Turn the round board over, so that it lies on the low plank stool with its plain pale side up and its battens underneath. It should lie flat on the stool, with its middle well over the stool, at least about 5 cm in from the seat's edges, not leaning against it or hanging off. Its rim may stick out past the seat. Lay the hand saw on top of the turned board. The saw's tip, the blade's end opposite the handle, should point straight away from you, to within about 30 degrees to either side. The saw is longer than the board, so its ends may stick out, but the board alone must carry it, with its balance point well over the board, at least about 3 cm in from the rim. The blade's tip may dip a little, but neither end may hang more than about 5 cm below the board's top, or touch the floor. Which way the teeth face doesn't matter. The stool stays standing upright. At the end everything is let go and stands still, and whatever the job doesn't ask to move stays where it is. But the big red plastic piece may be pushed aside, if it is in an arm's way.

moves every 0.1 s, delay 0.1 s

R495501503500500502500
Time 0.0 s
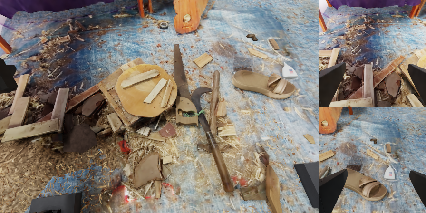C566 R638572330492563577600500510086 L403569302490562578599501513087

R490502506500499504500
R486503508499499505500
R487502508499499505500
R486502508499499505500
R487501507500499505500
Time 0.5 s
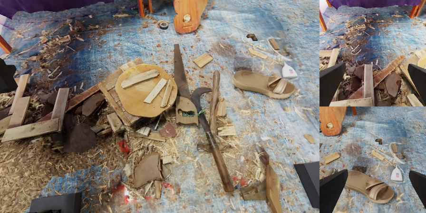C566 R632573334487564576599507510086 L403569302490562578599501513087

R487502507500499505500
R489502506500499504500
R489502506499499504500
R487502507499499505500
R486503506499499505500
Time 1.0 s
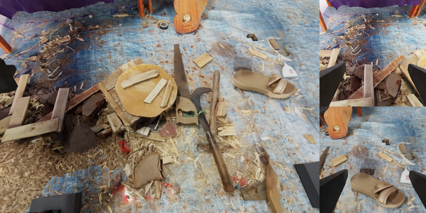C566 R626575337481564575598515512086 L403569302490562578599501513087

R486503506499499505500
R487502506499499505500
R486502506499499505500
R486502506499499504500
R488501505500500504500
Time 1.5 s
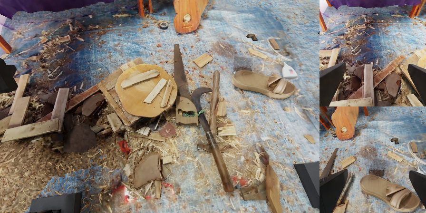C566 R619576340475563573596523513086 L403569302490562578599501513087

R488502504499500504500
R487503504499499505500
R486504504498499505500
R486503505499499504500
R485503505499499504500
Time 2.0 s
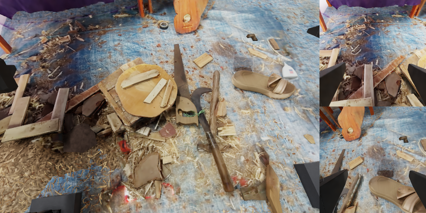C566 R613578342470563572594531513086 L403569302490562578599501513087

R485504504498499505500
R486503504498499505500
R488502504499499504500
R488503503499499503500
R487503503498500504500
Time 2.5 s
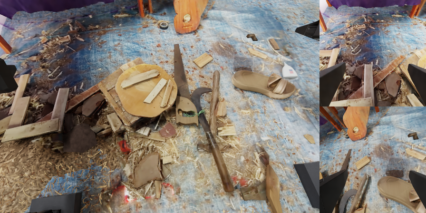C566 R606580344465562570592537514086 L403569302490562578599501513087

R486504502498499505500
R485503503498499505500
R486504503498499504500
R486504503498499504500
R485504503498499504500
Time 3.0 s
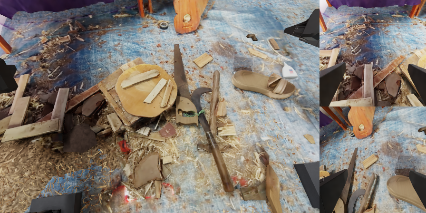C566 R599583345459562567589544513086 L403569302490562578599501513087

R487503502499499504500
R488503501499500504500
R486504501498499504500
R486505501497499504500
R486504501498499504500
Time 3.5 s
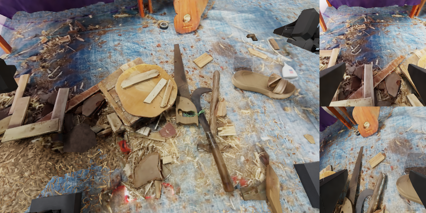C566 R593585346455561565586549513086 L403569302490562578599501513087

R486504501498500504500
R485504501498499504500
R485505501497499504500
R488504501498499503500
R488503501498499503500
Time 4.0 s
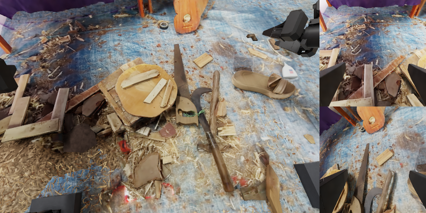C566 R585588347450561561582556511086 L403569302490562578599501513087

R486504499498499503500
R485505499497499504500
R486505500497499504500
R487505500497499504500
R485503499498499504500
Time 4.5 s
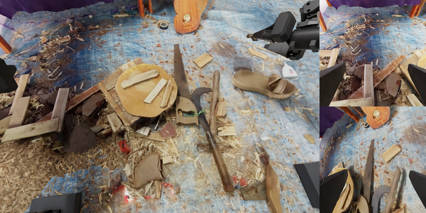C566 R579590346446561558579561510086 L403569302490562578599501513087

R485504499498499503500
R487504499498499503500
R488504499498499503500
R486504497497499503500
R486506497497499503500
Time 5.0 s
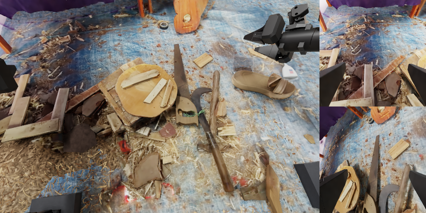C566 R572593346442560555575565508086 L403569302490562578599501513087

R485504498497499504500
R486505498497499504500
R486506497497499503500
R486506497497499503500
R488504498498499503500
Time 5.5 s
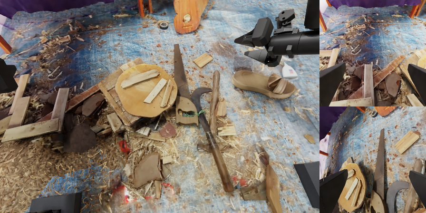C566 R565596344438559551572570506086 L403569302490562578599501513087

R488504498497499503500
R487504497497499503500
R486506496497499503500
R486506495497499503500
R487505497497499503500
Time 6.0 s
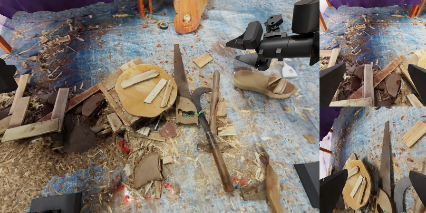C566 R558599343434559547568573504086 L403569302490562578599501513087

R487505496497499503500
R487505496497499503500
R488504497497499502500
R488505496497499502500
R488504495497499503500
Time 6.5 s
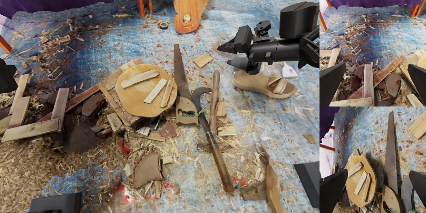C566 R552602341431559543565576501086 L403569302490562578599501513087

R487506494497499503500
R488507495497499502500
R487506495497499502500
R487506495496499502500
R487505495496499503500
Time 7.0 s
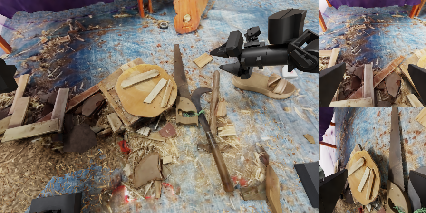C566 R546605338428558539562578497086 L403569302490562578599501513087

R489504496497499503500
R489504494497499502500
R488506493497499502500
R488505494497499502500
R488506493497499502500
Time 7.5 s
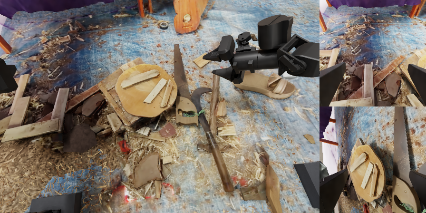C566 R540608335426557534559580494086 L403569302490562578599501513087

R488506493497499502500
R488506494496499503500
R488507493496499502500
R490504494497499502500
R491504495498499502500
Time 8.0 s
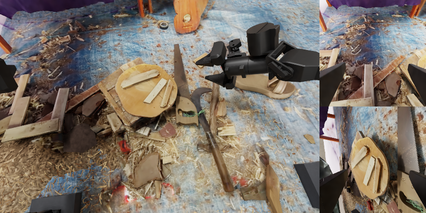C566 R535612332423557530557582489086 L403569302490562578599501513087

R491504495498499502500
R492505495497499501500
R493503495
R494502495498500501500
R495503496498500501500
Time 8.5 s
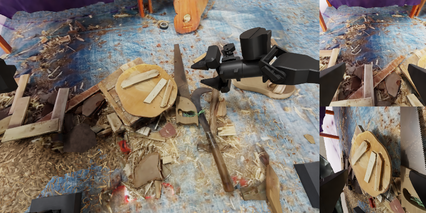C566 R531614329422556527555582487086 L403569302490562578599501513087

R495503497498499501500
R495503497
R496502497499500501500
R496502497
R497502498499500501500
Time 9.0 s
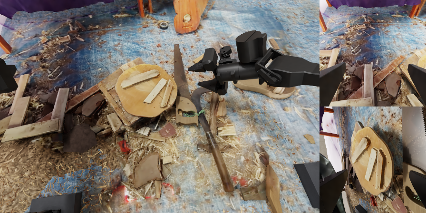C566 R529615328421556525554583485086 L403569302490562578599501513087

R497502498
R496502497498499501500
R496502497
R496502497
R496502497499500500500
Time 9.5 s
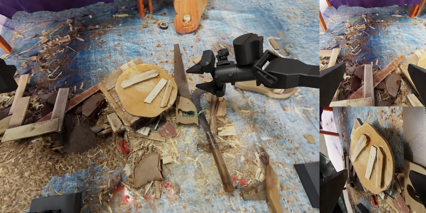C566 R527616327420556523553583484086 L403569302490562578599501513087

R496501497
R496501498498500501500
R497501498
hold
hold
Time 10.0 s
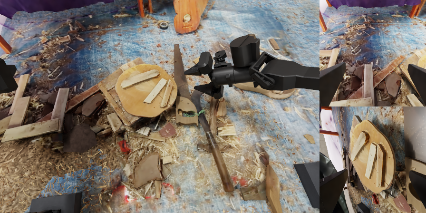C566 R526617325420556522553583482086 L403569302490562578599501513087

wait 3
R496504502500500499500
R492509503499500497500
R489511503499500497500
R490511502499499497500
R490510503500500497500
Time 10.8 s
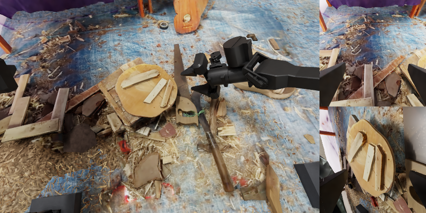C566 R522621326422559521556581481086 L403569302490562578599501513087

R490509503
R490509503499500498500
R491510503499500497500
R490510503499500497500
R489511503499500497500
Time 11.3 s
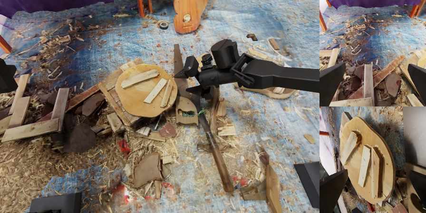C566 R518626328425562521559578480086 L403569302490562578599501513087

R489510503499499497500
R492508503500500497500
R491508503
R489508503500500498500
R488508503
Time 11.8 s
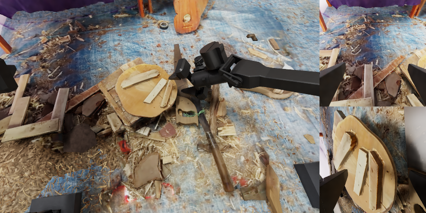C566 R513631329428566520563575480086 L403569302490562578599501513087

R488509503499500498500
R493505503
R492505502
R489505503
R487505504
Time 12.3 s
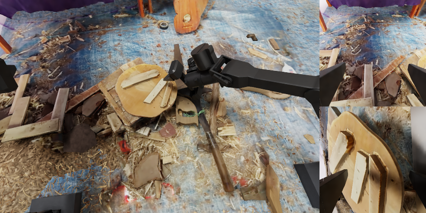C566 R508634331429568520564574480086 L403569302490562578599501513087

R487505503
R486505503
R487505503
R494494501501500505486
R501481500503500509486
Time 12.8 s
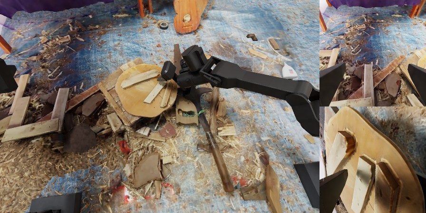C566 R503637331428567520564574480077 L403569302490562578599501513087

R503478499503500512484
R503477500503500513495
R503480499503500512483
R503479499504500512500
R502481499504500512482
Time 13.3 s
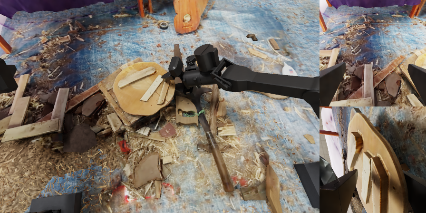C566 R504627331416550523547587484044 L403569302490562578599501513087

R501482499504499513495
R502484500503500513482
R501485499503500512500
R501489500503500512464
R500491499504499512476
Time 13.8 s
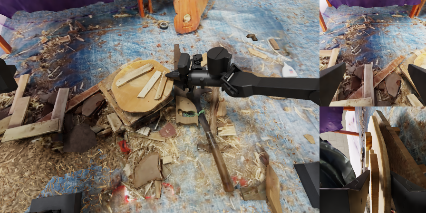C566 R504620332408529526527596490019 L403569302490562578599501513087

R500483498503500508482
R498475497501501503484
R496466493500503501484
R495461491501505501484
R492460486501506502490
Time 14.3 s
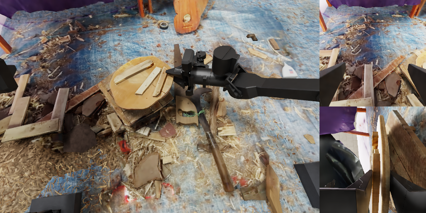C566 R503609329407523530521597491016 L403569302490562578599501513087

R491458483501507502490
R491458482501508502490
R491457482501508502490
R491456483501507503490
R491457483501507502490
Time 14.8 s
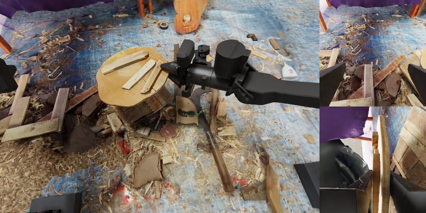C566 R498590320411521541519598490016 L403569302490562578599501513087

R495472490501505502490
R499487497
hold
R501498502
R500497500
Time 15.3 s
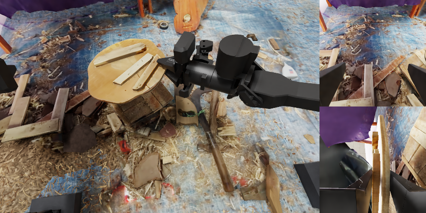C566 R497584318413520546518598490016 L403569302490562578599501513087

hold
R500497500
hold
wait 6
R500499500520496490490
R500500500539493479490
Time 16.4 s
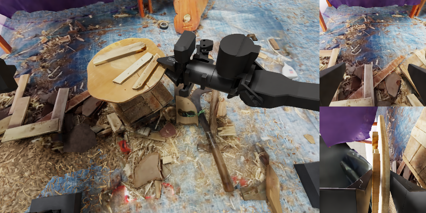C566 R497583318413520545518598493016 L403569302490562578599501513087

R500501499550491474490
R500500499549491475490
R500501500549491475490
R500500500550491475490
R500501500550491475490
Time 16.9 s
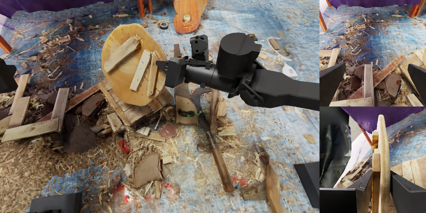C566 R497583319413520545548548573016 L403569302490562578599501513087

R500501500549491475490
R500501500549492475490
R499501499549491475490
R500501500550491474490
R500500500550491474490
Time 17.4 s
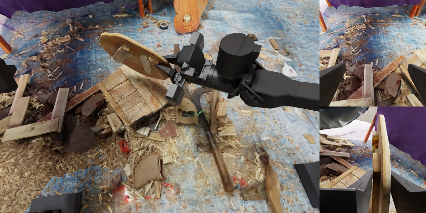C566 R497582319412520544532456584016 L403569302490562578599501513087

R500501500550491475490
R500500500550491475490
R499501499549491475490
R500500500549491475490
R499506497530496485490
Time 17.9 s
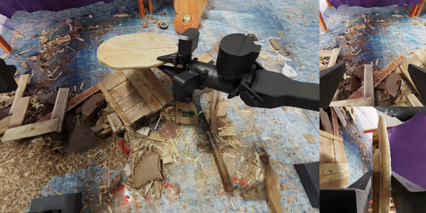C566 R496582318413521544487403520016 L403569302490562578599501513087

R497512494510500494490
R496516492
R496514493499502499490
R497514494500503499490
R497514495500503500490
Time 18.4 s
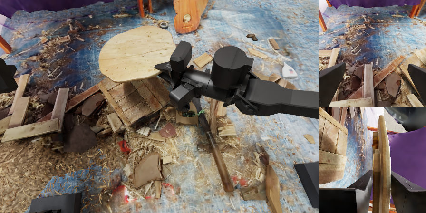C566 R495587315414522547482402511016 L403569302490562578599501513087

R497514493500502500490
R496514493500502499490
R497515493500503499490
R497515493
R497514494500502499490
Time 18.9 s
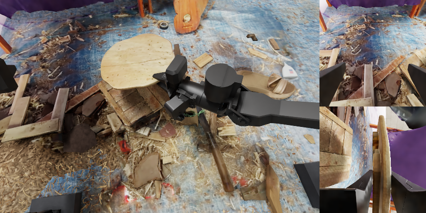C566 R493593311417522551482402512016 L403569302490562578599501513087

R497513494500502499490
R497514493500503499490
R497513493
R497514493500503500490
R496515492
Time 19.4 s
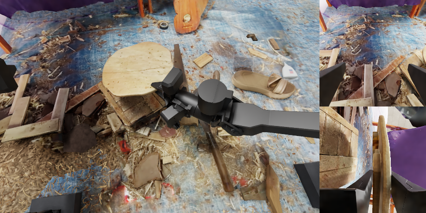C566 R492600308418522553481403512016 L403569302490562578599501513087

R497515493499502499490
R497515493499502499490
R497514493500503499490
R497515493
R497514493500502499490
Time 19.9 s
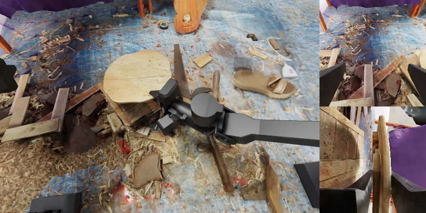C566 R491606304421523557481403513016 L403569302490562578599501513087

R497514494500502499490
R497514494500503499490
R498510496
R498510497
R498512496
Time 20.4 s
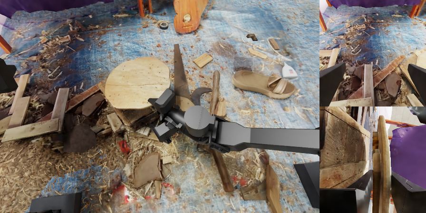C566 R489611302423523559481403514016 L403569302490562578599501513087

R498515496500502500490
R499512497
R500512498
R501513500
R501510501
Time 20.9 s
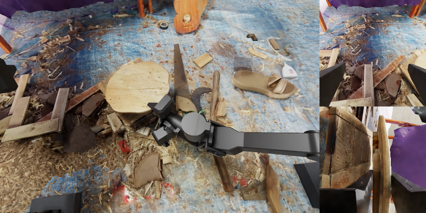C566 R489617301424523560482403514016 L403569302490562578599501513087

R500512500497500496514
R500512500495500493514
R500507500496500495513
R501509501496500495509
R500511500496499494514
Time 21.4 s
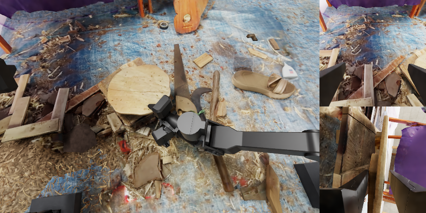C566 R489620301426531559476405519037 L403569302490562578599501513087

R500510500496500494505
R499511500496500494510
R500511501496500495512
R500511500496500495505
R501510501497500495500
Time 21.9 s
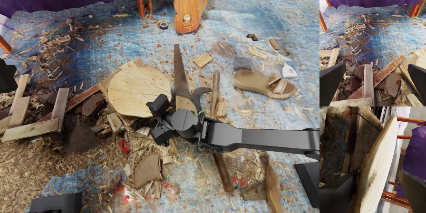C566 R489624301429542557468409526053 L403569302490562578599501513087

R500508500498500496513
R500509501498500496513
R499508501497500496505
R499508499497500496500
R500509500498500496500
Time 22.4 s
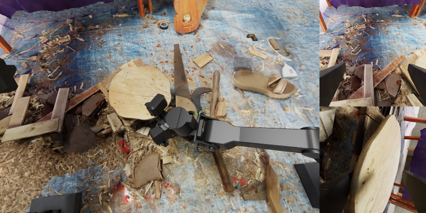C566 R488627301432548555463412530067 L403569302490562578599501513087

R501508501499500497500
R500507500498500497512
R500508500497500497512
R500507500497499497505
R500510500498499496500
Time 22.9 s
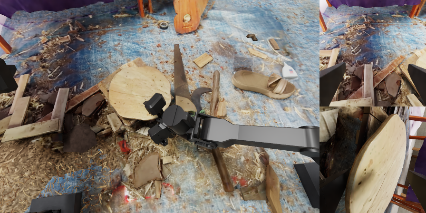C566 R488628301433552553460415533079 L403569302490562578599501513087

R500511501498500495500
R500510500498500496500
R501507499498500497500
R501506500
R501506499
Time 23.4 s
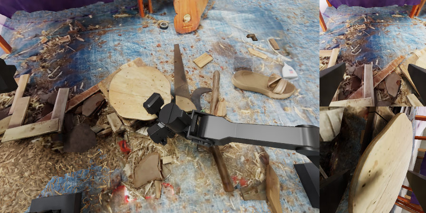C566 R488630302435556552456417535079 L403569302490562578599501513087

R501505500
R502506499
R501505500
R500502499
hold
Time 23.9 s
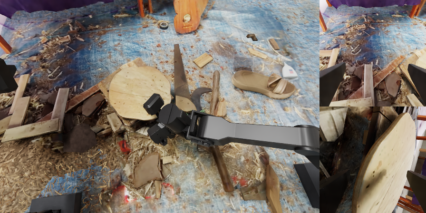C566 R488631302436557552455418535079 L403569302490562578599501513087

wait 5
R505499497
R510501492
R512498491
R511498490
R511497491
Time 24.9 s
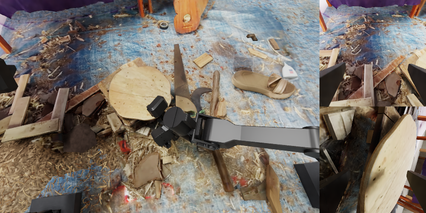C566 R492630298436557551455418535079 L403569302490562578599501513087

R512497492
R512497492499500501500
R512496492
R512497493498501501500
R510497493
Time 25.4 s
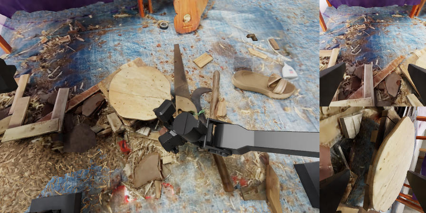C566 R498629294436557551456418536079 L403569302490562578599501513087

R510496494496502501500
R512494495494502501500
R513493496493502501500
R513493497493503501500
R508496496495502501500
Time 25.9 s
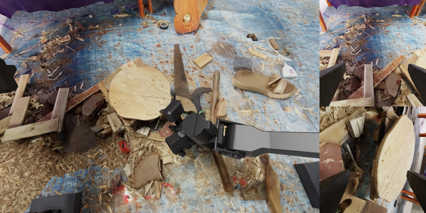C566 R504626292436560548459421545079 L403569302490562578599501513087

R509496498494502502500
R511494498492502502500
R513493498491503502500
R511492498491504502500
R513496499489504502500
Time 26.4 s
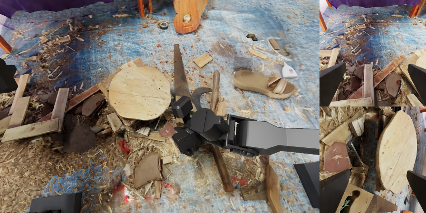C566 R509623291437564544465426557079 L403569302490562578599501513087

R514498500487504503500
R514499501488504503500
R513502501487505503491
R513504503486505503491
R512505504488504503500
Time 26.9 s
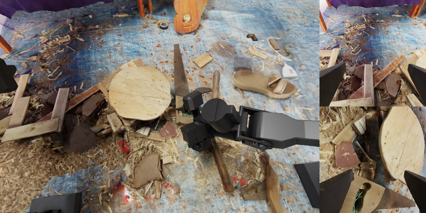C566 R516622291437569534474439575068 L403569302490562578599501513087

R512504503488504503496
R513504503487505503493
R511503502488504503500
R512504503488504503495
R513505504487505502494
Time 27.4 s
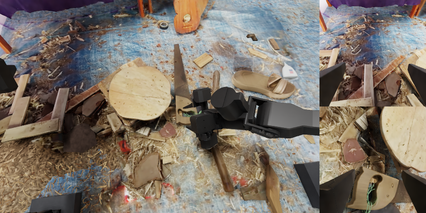C566 R522625293436572525483455588061 L403569302490562578599501513087

R512504503487505502500
R511503503487504503496
R512505503487504503493
R512504503488504503500
R512504504488505503496
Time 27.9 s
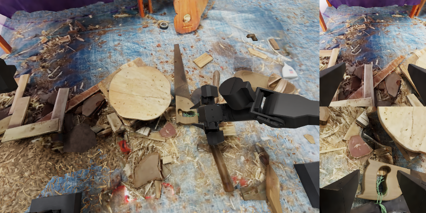C566 R528627295434574514493475597055 L403569302490562578599501513087

R512504503487505503493
R512504503487504503500
R508507503489503502496
R505509502491503502495
R504510503492504502500
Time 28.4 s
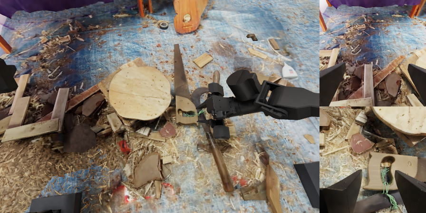C566 R533629297431572505501494600039 L403569302490562578599501513087

R503507502494503502500
R499506501497501501500
R497507500
R496507501
R496506500499500500500
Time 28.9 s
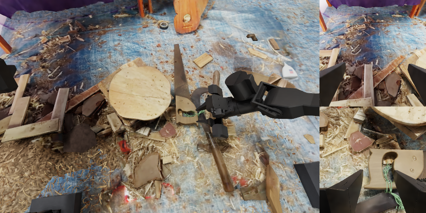C566 R533633297430572503504500600043 L403569302490562578599501513087

R497505501
R497505500
R497504500
R497504500
R498504501
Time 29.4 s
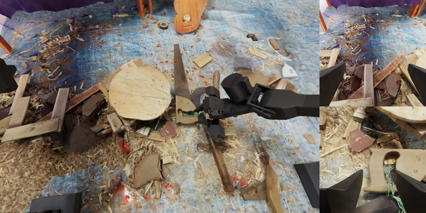C566 R531636297430572502504501600043 L403569302490562578599501513087

R498504501499500500500
R497503500
R498504500
R498504500499500500500
R497504501
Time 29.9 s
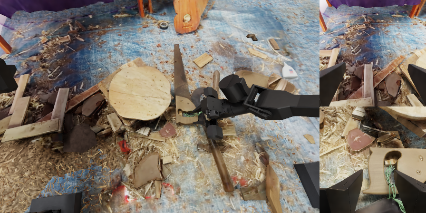C566 R531638297430572502504502600043 L403569302490562578599501513087

R497505500
R497504499
R499503500
hold
hold
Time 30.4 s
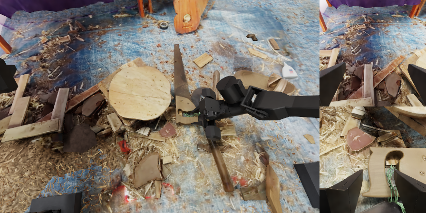C566 R530639297430572501504502600043 L403569302490562578599501513087

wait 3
R498502500
R496502500
R496502500
R496501499500499499500
R495501500
R496502500
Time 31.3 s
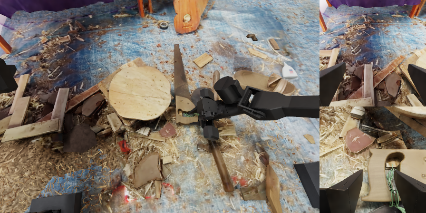C566 R528640297431572501504503600043 L403569302490562578599501513087

R497502499500499499500
R497501500
R496501500
R496503499500499499500
R497503499
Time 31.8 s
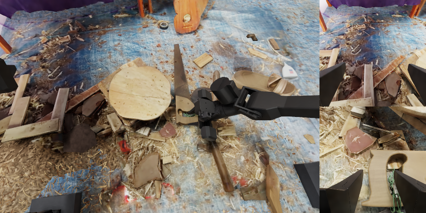C566 R526641297432573500503503600043 L403569302490562578599501513087

R497503500
R497502500
R497501500
R498502501
R498504500
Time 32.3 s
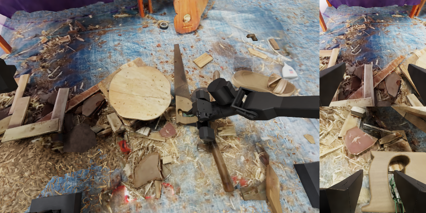C566 R525643297432574500502503600043 L403569302490562578599501513087

R498505500
R498501500
R498502500
R498503500
R498503500
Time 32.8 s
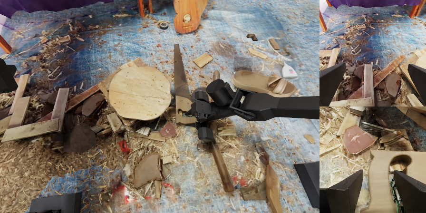C566 R525645297432574500502503600043 L403569302490562578599501513087

R498504500
R499503500
R499503500
R498503500
R499504500
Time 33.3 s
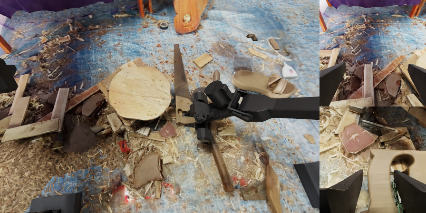C566 R524647297432574500502502600043 L403569302490562578599501513087

R499504500
R499502500
R499502500
R499504500
R499504500
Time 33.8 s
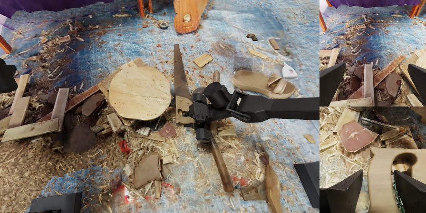C566 R524648297432574500502502600043 L403569302490562578599501513087

R499504500
R500504499
R500504499
R500506499
R501505500
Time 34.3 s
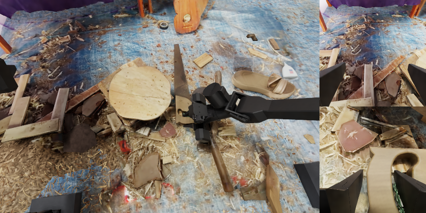C566 R523649297431573500502502600043 L403569302490562578599501513087

R500500500
R500500500
hold
hold
hold
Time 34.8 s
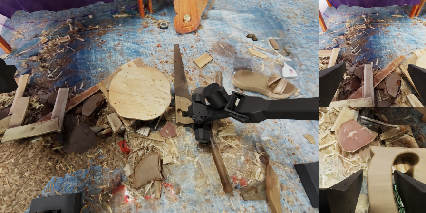C566 R523649297432573500502502600043 L403569302490562578599501513087

R500500500
R501500500500499500460
R500500500500499500460
R500500500500500500468
R500500499500500500470
R501500500500500500470
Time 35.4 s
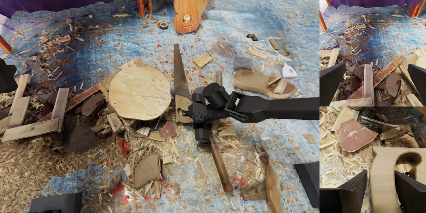C566 R523649297432573499502502600031 L403569302490562578599501513087

R500500500500500500470
R503498500
R505491500
R508484499
R511480500
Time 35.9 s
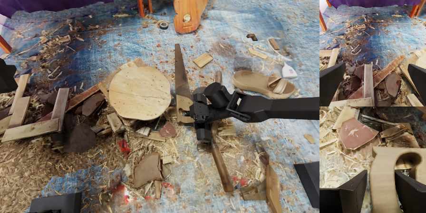C566 R526648296433574499502503600031 L403569302490562578599501513087

R510472501
R507466502
R503460500
R500454501
R499451501
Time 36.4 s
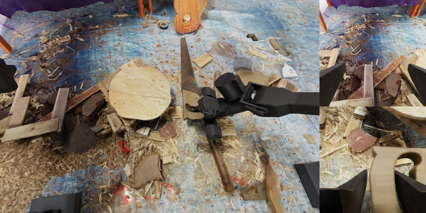C566 R529633297433575499503504600031 L403569302490562578599501513087

R499451502
R499469501
R499486501
R498496501
R498496501
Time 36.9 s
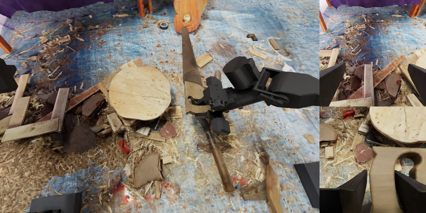C566 R529621297433574499502504600031 L403569302490562578599501513087

R498495500
R499497500
R499497500
R500498501
hold
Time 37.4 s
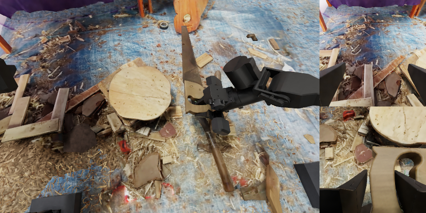C566 R529620297432574499502503600031 L403569302490562578599501513087

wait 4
R494499498
R488498497
R485498496
R486498496
R486499496
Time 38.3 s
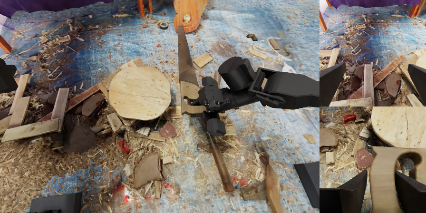C566 R524620295432574499502503600031 L403569302490562578599501513087

R486498496
R487499496
R487500497500500501490
R486500497
R486501496
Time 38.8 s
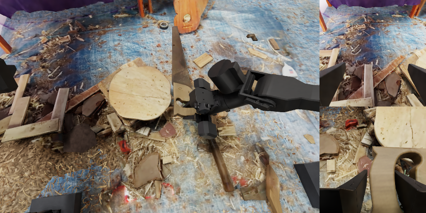C566 R517619294432573499501503600031 L403569302490562578599501513087

R486500497500500501490
R486500496
R485500495
R486500496
R487500496500500501490
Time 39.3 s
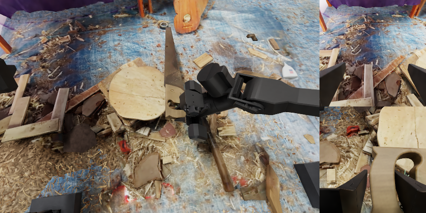C566 R510619292431572499501503600031 L403569302490562578599501513087

R487502496500499502490
R486501496
R486501496
R485500496500500501490
R486502496
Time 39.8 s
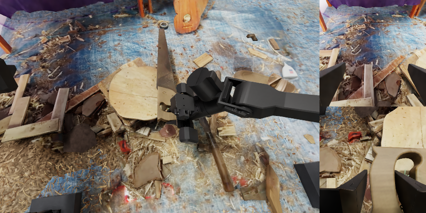C566 R503620289430571498500502600031 L403569302490562578599501513087

R487502497500500501490
R487502496500500502490
R486503496
R487502496
R488501496501500501490
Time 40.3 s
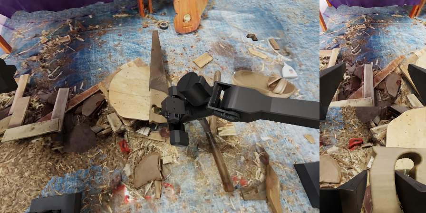C566 R496621288428569498499502600031 L403569302490562578599501513087

R489501497
R490501497500499501490
R491501498
R492501497
R494501499
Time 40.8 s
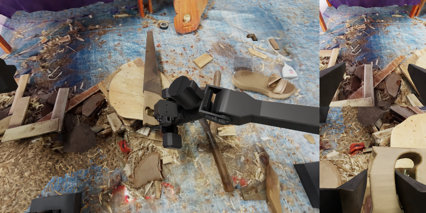C566 R492622286427569498499502600031 L403569302490562578599501513087

R494501498500500501490
R495503498
R496503499
R496502499
R496503500
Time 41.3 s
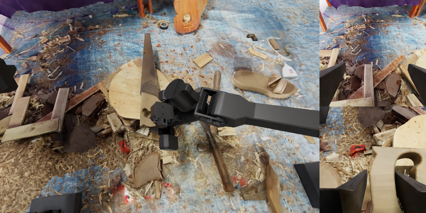C566 R489623286427568497498502600031 L403569302490562578599501513087

R496503499500500501490
R496503498
R496503498
R496503500
R496503499
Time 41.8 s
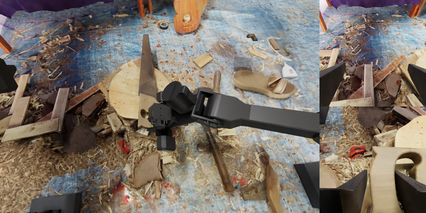C566 R487625285426568497498502600031 L403569302490562578599501513087

R496503499
R497503499
R497502500500500501490
R498501501
hold
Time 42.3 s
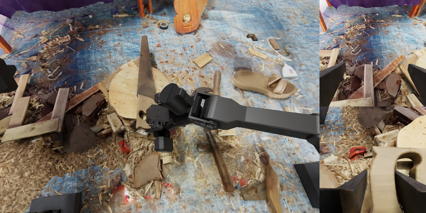C566 R486626285426567498498502600031 L403569302490562578599501513087

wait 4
R500502500
R500503500
R500505500
R500505499
R500504500
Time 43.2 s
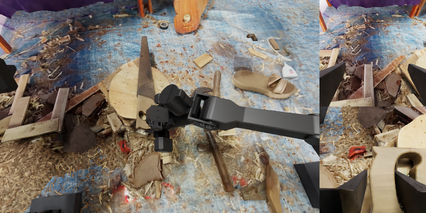C566 R486628285426567498498502600031 L403569302490562578599501513087

R500505499
R500505499
R500505499
R500506499
R501507499
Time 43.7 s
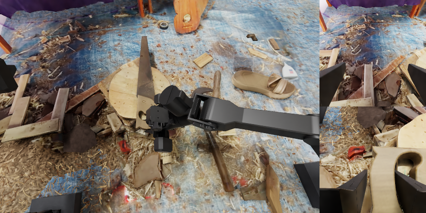C566 R485628285425566498498501600031 L403569302490562578599501513087

R501508499
R500500500500500500490
hold
hold
R500503498
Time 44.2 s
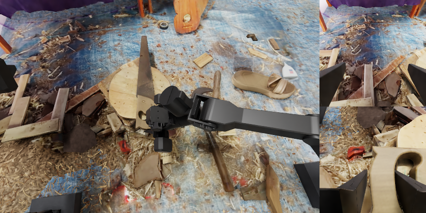C566 R485628285425566498498501600031 L403569302490562578599501513087

R500501499500500500514
R500502500500500500513
R500502500500500500512
R501501499
hold
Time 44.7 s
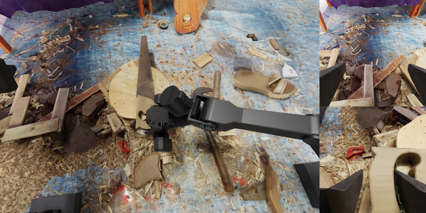C566 R485628285425566499499500600041 L403569302490562578599501513087

hold
hold
hold
R502490501
R504479500
R507472500
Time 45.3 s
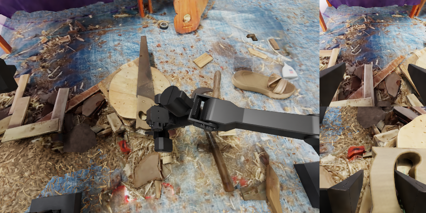C566 R486626285425566498498501600041 L403569302490562578599501513087

R509468500
R520465501
R529461500
R535459500
R537457501
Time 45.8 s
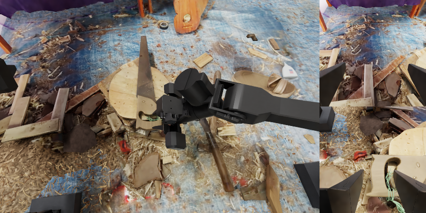C566 R496607285425566499499500600041 L403569302490562578599501513087

R523475501
R507491501
hold
hold
hold
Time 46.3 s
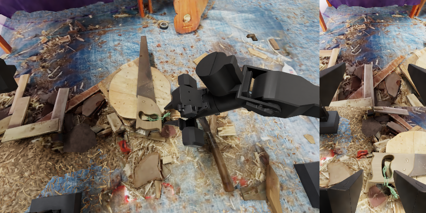C566 R502600285425566498498501600041 L403569302490562578599501513087

hold
hold
hold
hold
hold
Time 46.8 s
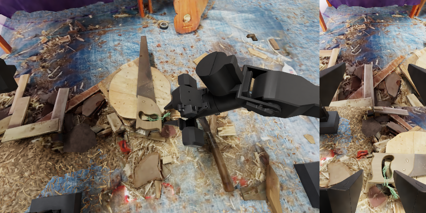C566 R502600285425566498498500600041 L403569302490562578599501513087

hold
hold
hold
hold
hold
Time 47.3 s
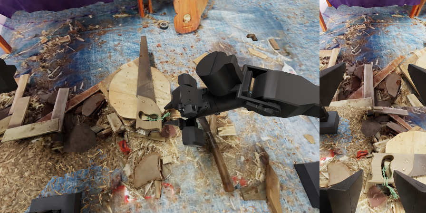C566 R502600285425566498498500600041 L403569302490562578599501513087

hold
hold
hold
hold
hold
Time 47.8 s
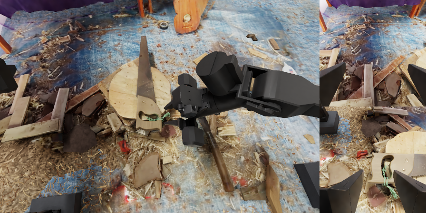C566 R502600285425566498498500600041 L403569302490562578599501513087

done
